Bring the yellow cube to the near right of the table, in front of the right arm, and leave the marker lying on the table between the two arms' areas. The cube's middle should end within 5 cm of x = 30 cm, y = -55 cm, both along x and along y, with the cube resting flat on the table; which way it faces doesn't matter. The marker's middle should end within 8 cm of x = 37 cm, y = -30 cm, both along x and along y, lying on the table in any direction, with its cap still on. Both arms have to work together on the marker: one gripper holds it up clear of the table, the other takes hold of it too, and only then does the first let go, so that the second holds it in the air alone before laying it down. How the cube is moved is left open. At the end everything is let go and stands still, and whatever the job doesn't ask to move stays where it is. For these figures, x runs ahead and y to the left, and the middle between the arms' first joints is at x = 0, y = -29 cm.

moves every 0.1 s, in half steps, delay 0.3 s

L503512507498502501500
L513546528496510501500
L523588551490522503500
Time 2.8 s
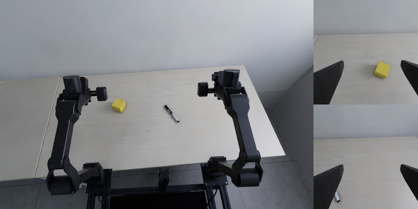C559 R567672382496561579600500505086 L419675376497563577600499505087

L532628559488530504500
L540654553487536506500
L544668539485538504500
L544664519487538503500
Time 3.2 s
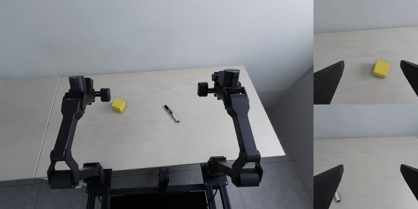C559 R567672382496561579600500505086 L422687382503567574600500496086

L540644501491532502500
L532614489493526501500
L520570489497516500500
L508528494500508500500
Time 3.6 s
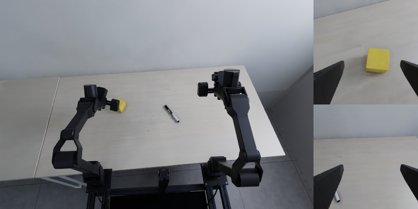C559 R567672382496561579600500505086 L430719388520573565596500471086

L502504499
hold
hold
hold
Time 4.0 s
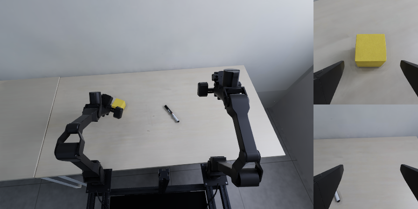C559 R567672382496561579600500505086 L434731386526574561592499462086

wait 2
L505514516
L516550546
L526580567499502498500
L524574555
L511538527
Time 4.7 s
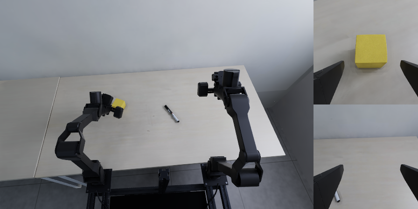C559 R567672382496561579600500505086 L434734388527574561592499461086

L502510506
hold
hold
hold
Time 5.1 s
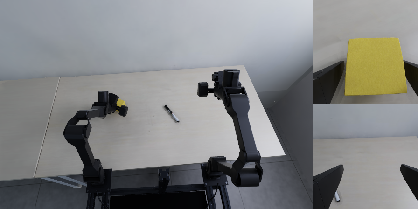C559 R567672382496561579600500505086 L438745396528575560592498460086

hold
L500500500500500500495
L500498500500500500495
L500500500500500500490
L500500500500500500490
L499500498500500500495
L499500498500500500490
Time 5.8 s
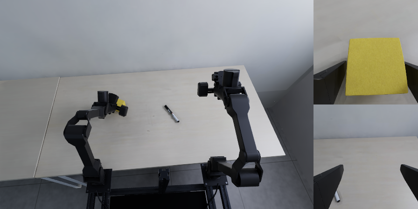C559 R567672382496561579600500505086 L438745396528575560592498460078

L500488497501500502490
L501476494500500500490
L499470496500500500490
L499468496500500500495
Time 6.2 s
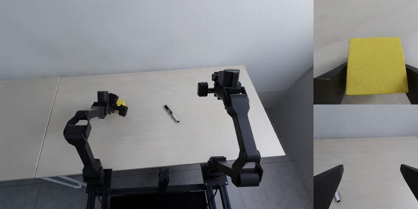C559 R567672382496561579600500505086 L438745396527575561592499460060

L499470496501500502490
L501470494500500500495
L498470494500500500495
L499468496502500499495
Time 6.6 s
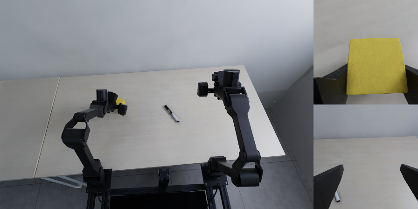C559 R567672382496561579600500505086 L438739395527575561592499460053

L500478497502500499505
L500490500
hold
hold
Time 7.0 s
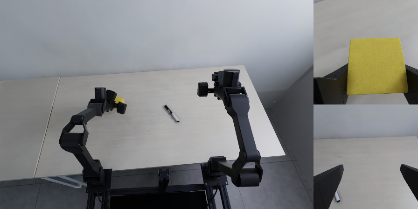C559 R567672382496561579600500505086 L438733394527575561592499460053

hold
L510498502500502500500
L540496514500508500500
L582494529500514500500
L626496535498520501500
L666494533498524501500
L698494522500528500500
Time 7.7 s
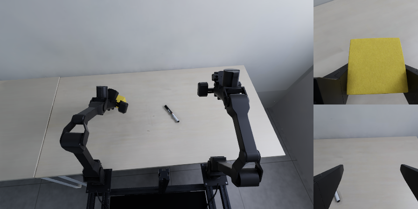C559 R567672382496561579600500505086 L443732396530574560590499457053

L727498501499532498500
L742504474499532498500
L748506444502532499500
L744508416502532499500
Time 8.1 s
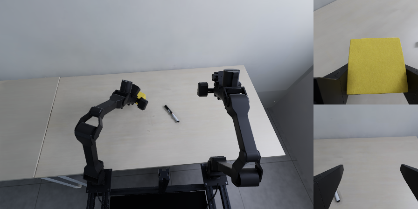C559 R567672382496561579600500505086 L483732402541575552579499439053

L726512397502530499500
L692514388500526497500
L654514391499522498500
L612508412500516500500
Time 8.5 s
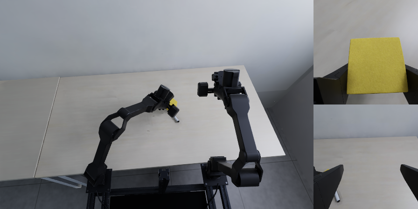C559 R567672382496561579600500505086 L526734389550575543565500424053

L564506446500510500500
L525502480
hold
L498502504
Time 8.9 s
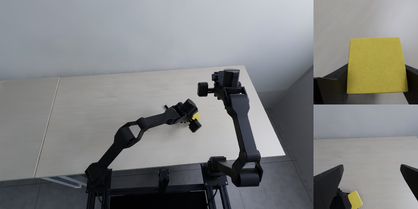C559 R567672382496561579600500505086 L554737370556575535554499416053

hold
hold
hold
hold
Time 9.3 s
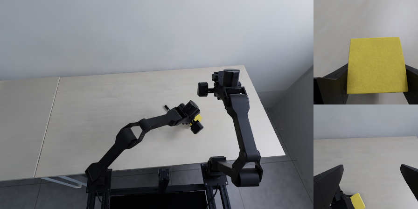C559 R567672382496561579600500505086 L556738369557575535553499415053

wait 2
L500506500
L500512500
L500514500
L500512500
L500510500
L500510497
L499510498
L500510500
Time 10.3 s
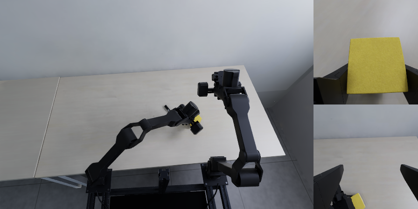C559 R567672382496561579600500505086 L556740369557575535553499415053

L502510499
L502510499
L500512500
L498510501
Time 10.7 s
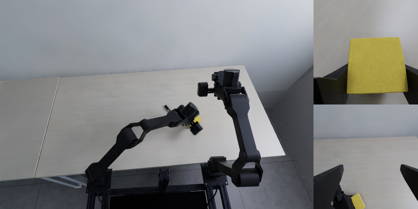C559 R567672382496561579600500505086 L556742369557575535553499415053

L500510500
L500510500
L500506500
L500504500
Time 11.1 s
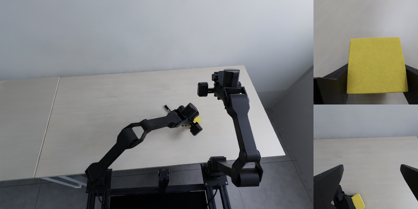C559 R567672382496561579600500505086 L556744369557575535553499415053

hold
hold
hold
hold
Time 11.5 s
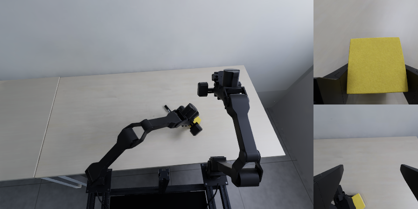C559 R567672382496561579600500505086 L556745369557575535553499415053

L499500498502500499534
L500500500502500499533
L496492495500500500521
L495474497
L491470495
L491470495
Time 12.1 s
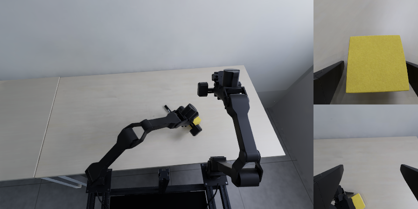C559 R567672382496561579600500505086 L556745369557575535553499415086

L491472495
L492470496
L492470496
L492474496
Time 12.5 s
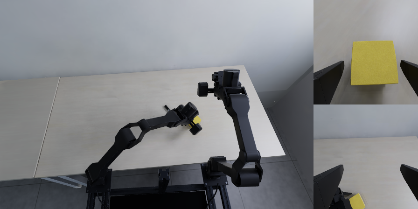C559 R567672382496561579600500505086 L554739368557574535553499415086

L496484498
L497494500
hold
hold
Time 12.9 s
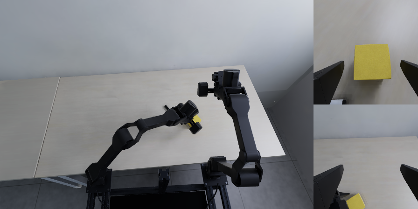C559 R567672382496561579600500505086 L553734367557574535553499415086

L489494509500498500500
L457470540502490499500
L411438577503478497500
L361410608503466497500
L316392616503460495500
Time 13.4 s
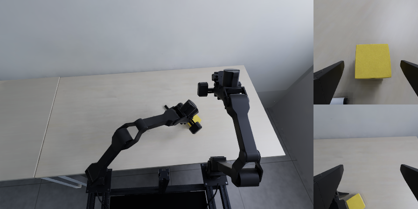C559 R567672382496561579600500505086 L551732368557574536554499416086

L277384609503454495500
L249384584505450496500
L234386553505446496500
L235398519507446497500
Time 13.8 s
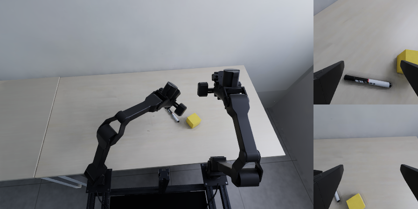C559 R567672382496561579600500505086 L522714389548572550573499431086

L247412486507448497500
L274428459506450498500
L310442443504456499500
L350458439504464499500
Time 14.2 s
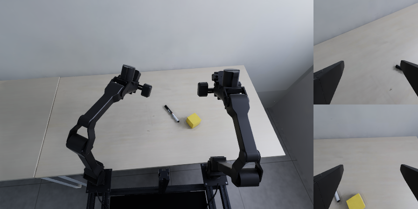C559 R567672382496561579600500505086 L470691398528568567593499462086

L393474447504474499500
L440486467503484500500
L476496486500492500500
L495500497
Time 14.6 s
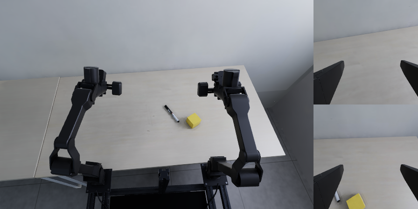C559 R567672382496561579600500505086 L434679388508566575599499490086

hold
hold
hold
R495504504497498500500
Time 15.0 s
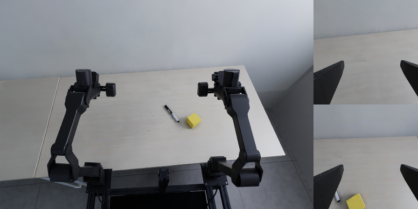C559 R567672382496561579600500505086 L429678385505565576600499495086

R484518513492496499500
R469538525483490498500
R454560535473484496500
R437576540467480494500
R425594540461478490500
R415608535459476487500
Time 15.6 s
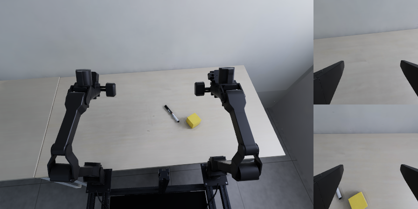C559 R563677386492568573599500510086 L429678385505565576600499495086

R408620526456472487500
R406628514455472485500
R409630502456472484500
R412628489458472483500
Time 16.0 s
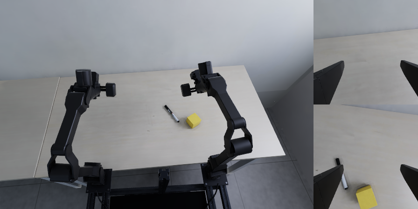C559 R548697393487586550596499527086 L429678385505565576600499495086

R422622480462474482500
R433608474469478484500
R447590473473482486500
R463568476478486489500
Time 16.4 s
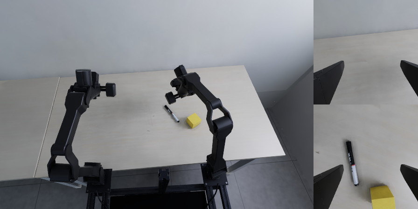C559 R530723392491598519589499545086 L429678385505565576600499495086

R480540485489492493500
R491514495
hold
hold
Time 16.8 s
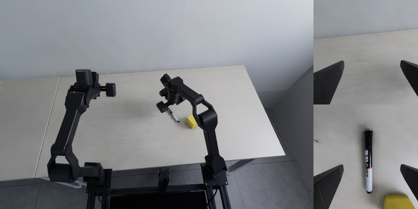C559 R520739387498600501583501556086 L429678385505565576600499495086

hold
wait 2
R501508502500500500460
R500516503500500500460
R500518503500500500468
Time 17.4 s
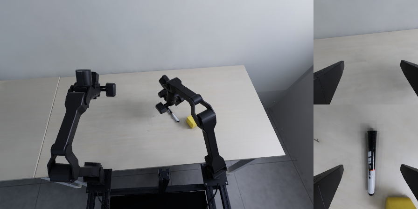C559 R520740386499600501583501556086 L429678385505565576600499495086

R500518503499500498489
R500516503499498498508
R498512504
R498512501
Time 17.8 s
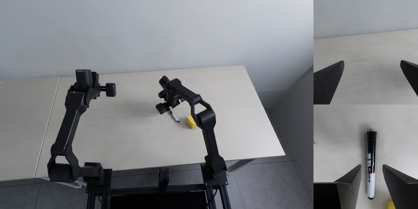C559 R520743387499600501583500556036 L429678385505565576600499495086

R498512501
R498510501
R498508501
R500508503
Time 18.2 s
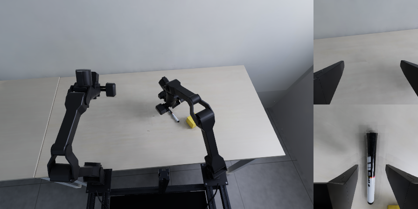C559 R520746387499600500582500557041 L429678385505565576600499495086

R500510500
R501510502
R498510501
R498510501
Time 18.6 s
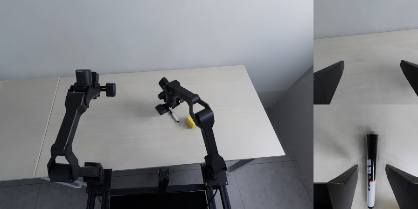C559 R519747388499600500582500557041 L429678385505565576600499495086

R498510501
R500508503
R501508502
hold
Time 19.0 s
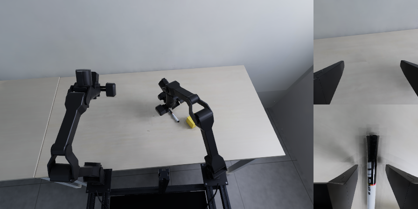C559 R519749388499600500582500557041 L429678385505565576600499495086

hold
hold
hold
hold
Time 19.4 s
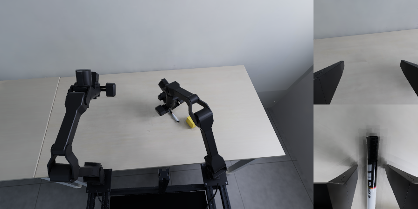C559 R519751388499600500582500557041 L429678385505565576600499495086

hold
R500500500500500500460
R499500498498500501460
R500500500500500500474
R498500501500500500488
R500500500500500500488
R500498500500500500488
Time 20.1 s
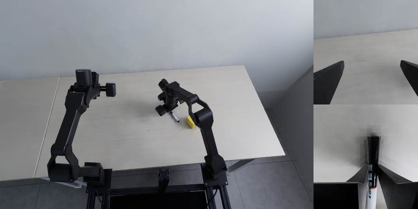C559 R519751388500600500582500557012 L429678385505565576600499495086

R500488500
R500476500
R502470499
R500472500
R500484500
R502496499
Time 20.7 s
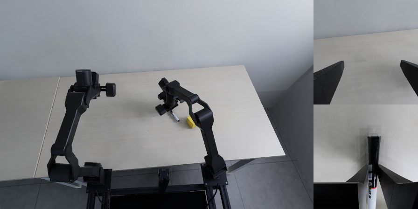C559 R519748388500600500582500557012 L429678385505565576600499495086

hold
hold
hold
R498498501501502502490
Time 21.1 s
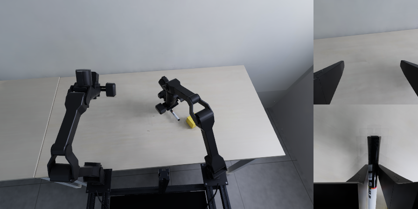C559 R519745388500600500582500557012 L429678385505565576600499495086

R493494501501508504490
R488492502502518506490
R480486501503526507490
R473482501503534510490
R470478501503540513490
R467474504503544516490
R464472500501546517490
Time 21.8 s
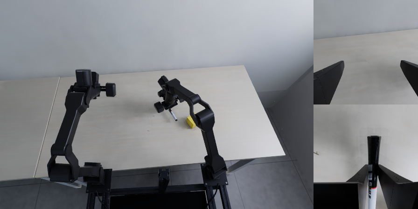C559 R517743388496600502589502546012 L429678385505565576600499495086

R463470499499548518490
R460468499501550520490
R463468499499548521490
R463468496496546521490
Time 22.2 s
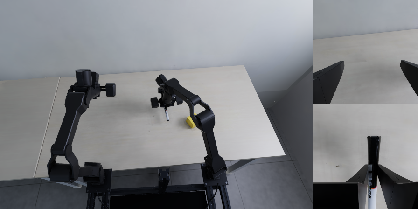C559 R509738388487599507599512512012 L429678385505565576600499495086

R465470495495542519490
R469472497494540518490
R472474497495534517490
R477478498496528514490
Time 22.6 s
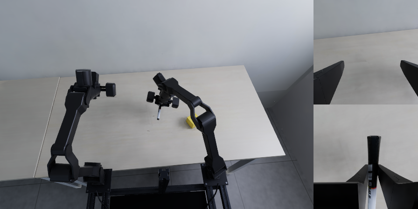C559 R503733388479597511596523484012 L429678385505565576600499495086

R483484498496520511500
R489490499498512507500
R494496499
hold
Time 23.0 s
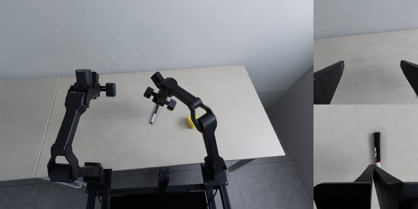C559 R498728388473595514587531462000 L429678385505565576600499495086

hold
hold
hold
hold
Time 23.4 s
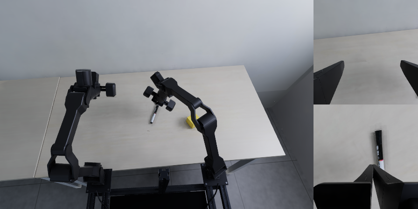C559 R497727388471595514585532459000 L429678385505565576600499495086

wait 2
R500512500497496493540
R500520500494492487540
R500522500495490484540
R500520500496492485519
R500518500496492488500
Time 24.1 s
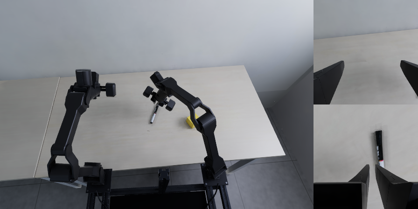C559 R496728388473596512586530459019 L429678385505565576600499495086

R502518499497494490500
R500514500497494490500
R500514500497494490500
R501512502497496493500
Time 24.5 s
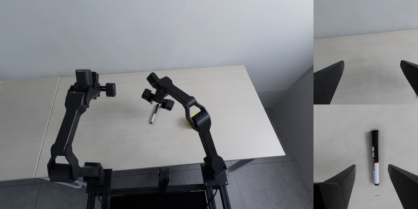C559 R497732387482598508591520464048 L429678385505565576600499495086

R501512502498496494500
R498508501498496494500
R500508500498496494500
R500508500498496494500
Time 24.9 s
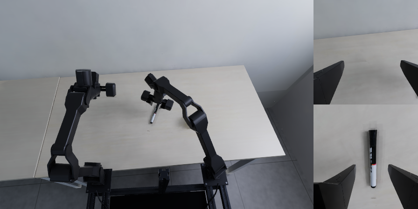C559 R497735387488599505593513467048 L429678385505565576600499495086

R500510500498496494500
R500510500498496494500
R500510500498496494500
R500510500499496493500
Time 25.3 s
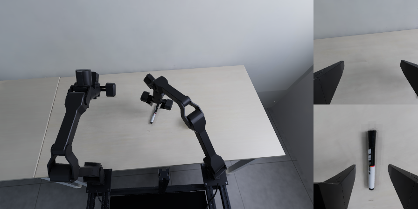C559 R497737387492600503595509469048 L429678385505565576600499495086

R500510500499496493500
R501510502498496494500
R500508500498496494500
R500508500498498494500
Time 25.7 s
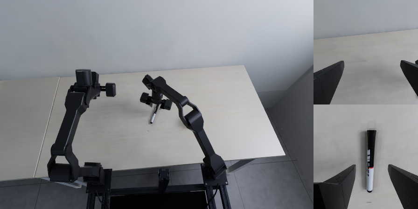C559 R497739387495600502596505472048 L429678385505565576600499495086

hold
hold
hold
hold
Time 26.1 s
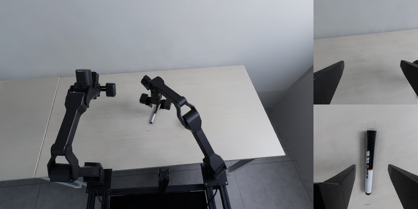C559 R497740387499600500596501474048 L429678385505565576600499495086

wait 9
R501508502500500500491
R500514503500500500491
R500518503
R500516503500502500505
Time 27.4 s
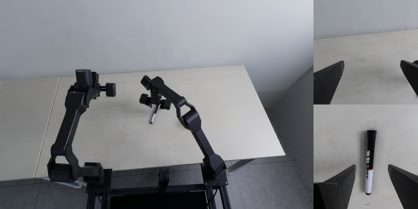C559 R497741387499600500597501474046 L429678385505565576600499495086

R501516502
R501514502
R500512503
R500512503
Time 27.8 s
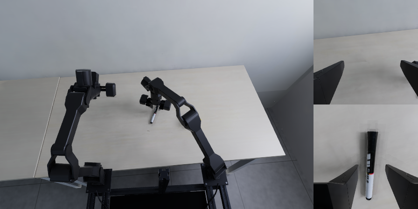C559 R497744388499600500596501473040 L429678385505565576600499495086

R498510501
R500510500500502500500
R501510502
R501510502
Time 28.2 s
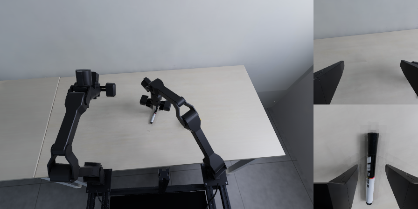C559 R497746388499600500596501473040 L429678385505565576600499495086

R500510500
R501508502
R500508503
R498508501501502502500
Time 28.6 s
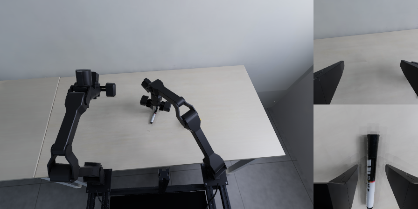C559 R497748389499600500596501472040 L429678385505565576600499495086

R500510503
R500510500
hold
hold
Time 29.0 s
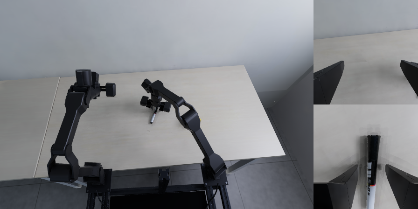C559 R497750389499600501596501472040 L429678385505565576600499495086

hold
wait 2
R503500500499500498460
R503500500499500498460
R500500500500500500475
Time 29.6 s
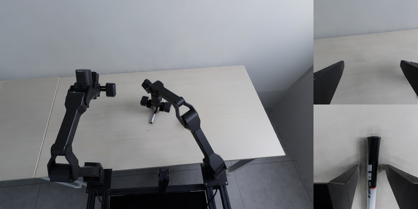C559 R497750389499600501596501471040 L429678385505565576600499495086

R498500501501500502488
R500500500500500500488
R500500500499500498488
R500488500500500500490
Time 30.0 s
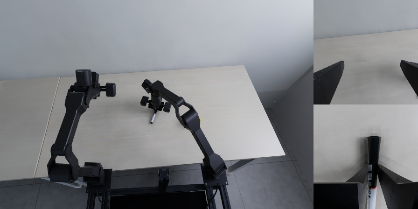C559 R497751389499600501596501471012 L429678385505565576600499495086

R500478500501502502490
R500474500505506506490
R500474500505510509490
R500474497506512511490
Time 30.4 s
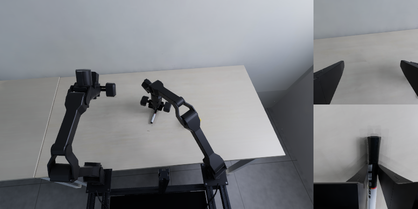C559 R497749389499600500596501471012 L429678385505565576600499495086

R500472497506512511490
R500472497506512511490
R500474497505512509490
R500474497505512509490
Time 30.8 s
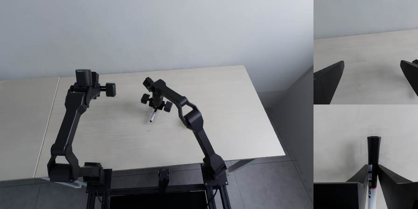C559 R497744389494600504593507465012 L429678385505565576600499495086

R500474497503512510490
R500472497504510512490
R503472497504512512490
R502474496506512511490
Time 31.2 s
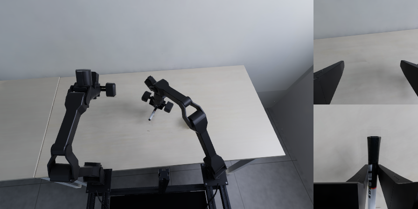C559 R497739388489599509589514457012 L429678385505565576600499495086

R500474497505512509490
R502474496503510510490
R502472496503510510490
R502472496504510512490
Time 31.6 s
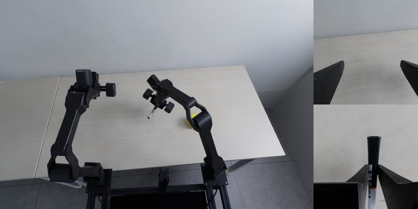C559 R498734388482597513584522451012 L429678385505565576600499495086

R502472499504512512490
R502484499501508507490
R500494500
hold
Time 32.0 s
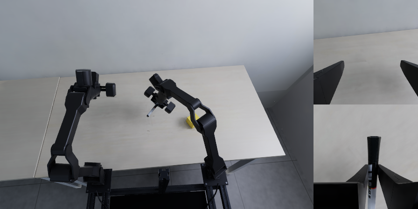C559 R498729387477596518579529445012 L429678385505565576600499495086

hold
hold
hold
hold
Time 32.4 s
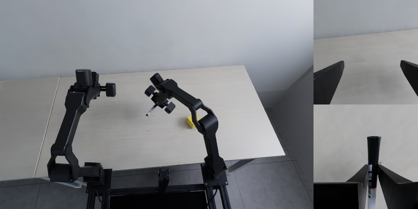C559 R498727387475595518576531443012 L429678385505565576600499495086

L517510505500506500500
L560538508499518498500
L617578505496532498500
L661612493494544499500
L684628467493550501500
L683632437493552501500
L658620419494548502500
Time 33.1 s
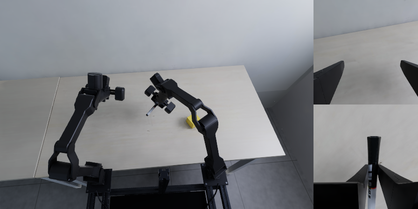C559 R498727387475595518576531443012 L444688385516566573598498480086

L618596417496540501500
L572560442497524500500
L527524476500510500500
L503506495
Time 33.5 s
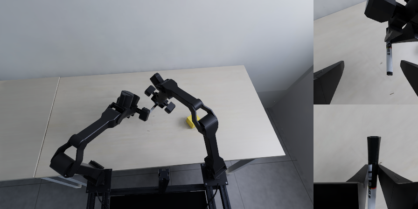C559 R498727387475595518576531443012 L478712373539569561586497448086

hold
hold
hold
L509510511
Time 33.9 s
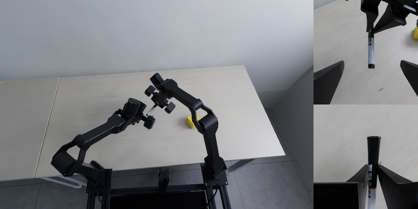C559 R498727387475595518576531443012 L484718367543569558582497442086

L525534531500502503500
L538554547499502506500
L533550540
L516524520
L504506505
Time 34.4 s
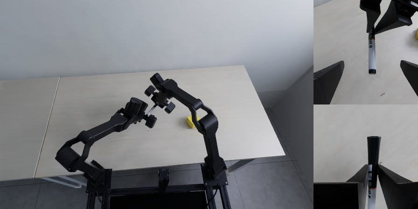C559 R498727387475595518576531443012 L487722371543570557581498442086

hold
hold
hold
hold
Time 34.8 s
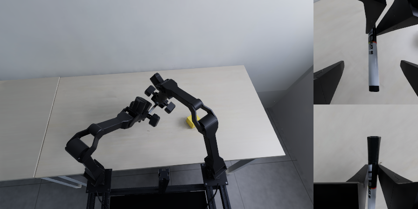C559 R498727387475595518576531443012 L490727375542571557581499441086

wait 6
L502500499500502500460
L500500500500502500460
L500500500500500500460
L500500500500500500460
L502500499500500500473
L500500500500500500486
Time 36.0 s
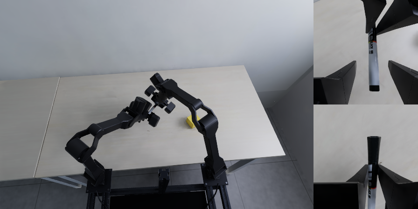C559 R498727387475595518576531443012 L490727375542571557581499441038

L500498500500500500488
L500498500500500500488
L500500500500500500488
hold
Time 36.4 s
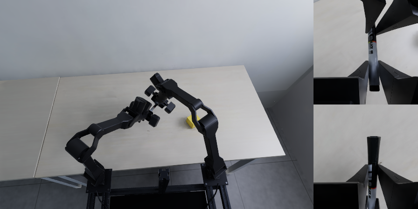C559 R498727387475595518576531443012 L490727375542571557581499441012

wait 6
R500498500502500499538
R500498500500500500538
R503488497500500500533
R506476495500500500511
R508472494
R506478495
R504490499
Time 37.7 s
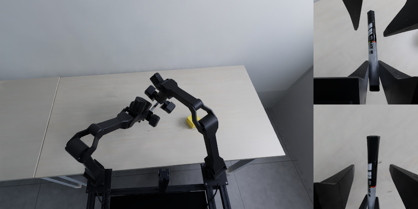C559 R498726387475595518576531443052 L490727375542571557581499441012

hold
hold
hold
R520486512506500501500
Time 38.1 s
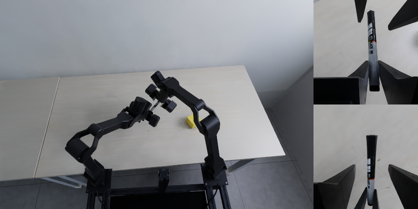C559 R499722386475595518576531443049 L490727375542571557581499441012

R577448541521500501500
R650406564539502497500
R701382564550504488500
R715382540550506480500
R689402514544508478500
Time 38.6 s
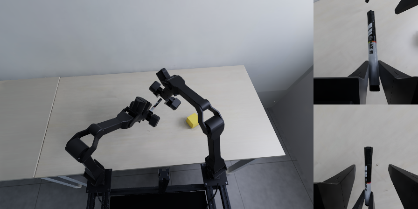C559 R509716391474593527576536447049 L490727375542571557581499441012

R624438497527506483500
R550478495511502491500
R509496498
hold
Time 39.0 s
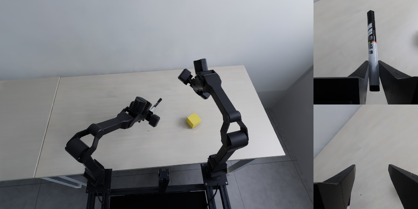C559 R547694398486582555579543457049 L490727375542571557581499441012

hold
hold
hold
L501522504
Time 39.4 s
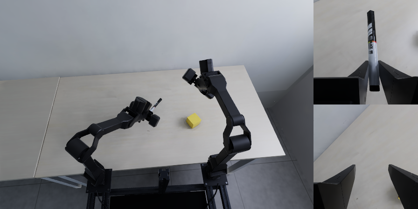C559 R551693398488581558580542458049 L490727375542571557581499441012

L502574506498500501490
L501614502
L499598496497500503490
L497546497
L498508501
hold
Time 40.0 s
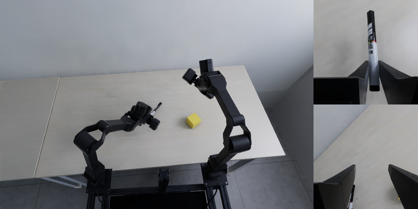C559 R551693398488581558580542458049 L490742375542572556581499441012

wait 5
L502504499
L500508500
L500510500
L500510497
L500510497
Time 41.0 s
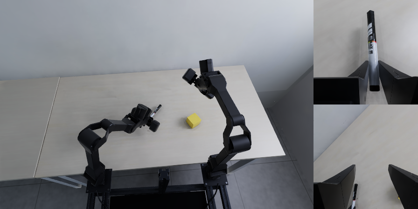C559 R551693398488581558580542458049 L489745375541572555581499441012

L500510500
L500510500
L500510500
L500510500
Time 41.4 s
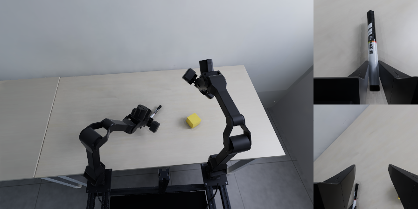C559 R551693398488581558580542458049 L490747375541572555581499441012

L500506500
hold
hold
hold
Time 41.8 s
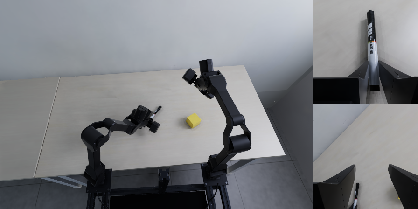C559 R551693398488581558580542458049 L490749375541572555581499441012

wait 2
L500500500500500500538
L500498500500500500538
L500486497500500500533
L499476496500500500511
L496470495
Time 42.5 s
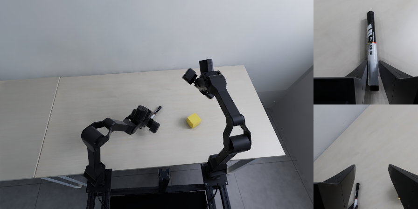C559 R551693398488581558580542458049 L490749375541572555581499441028

L495470497
L496482498
L500494500
hold
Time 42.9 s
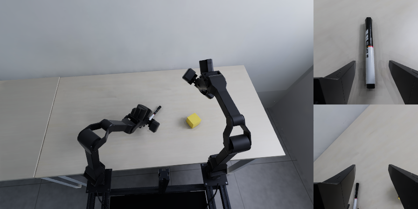C559 R551693398488581558580542458049 L489745374542572555581499441050

hold
hold
hold
L498486504
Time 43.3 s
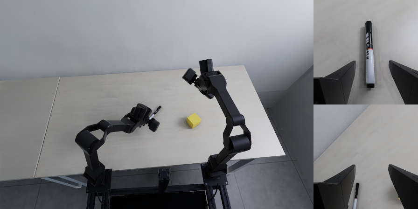C559 R551693398488581558580542458049 L489743374542572556581499441050

L493448516502498499500
L486400527505494496500
L474366529506490495500
L467356519506490495500
L464372506505492496500
L473416499503494497500
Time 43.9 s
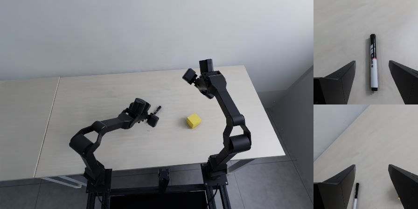C559 R551693398488581558580542458049 L487730378541571558583499444050

L487466497
L499494498
hold
hold
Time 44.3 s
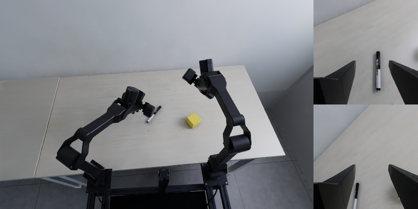C559 R551693398488581558580542458049 L482708380539568562585499448050

hold
hold
hold
hold
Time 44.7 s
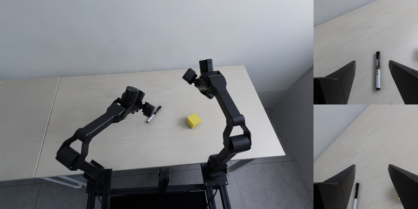C559 R551693398488581558580542458049 L482708380539568562585499448050

hold
hold
hold
hold
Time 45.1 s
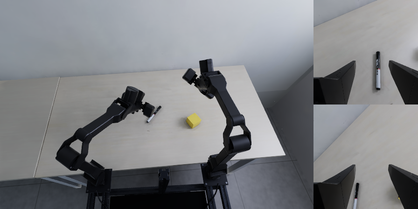C559 R551693398488581558580542458049 L482708380539568562585499448050

hold
hold
hold
hold
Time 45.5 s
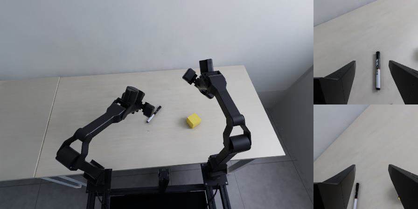C559 R551693398488581558580542458049 L482708380539568562585499448050

done
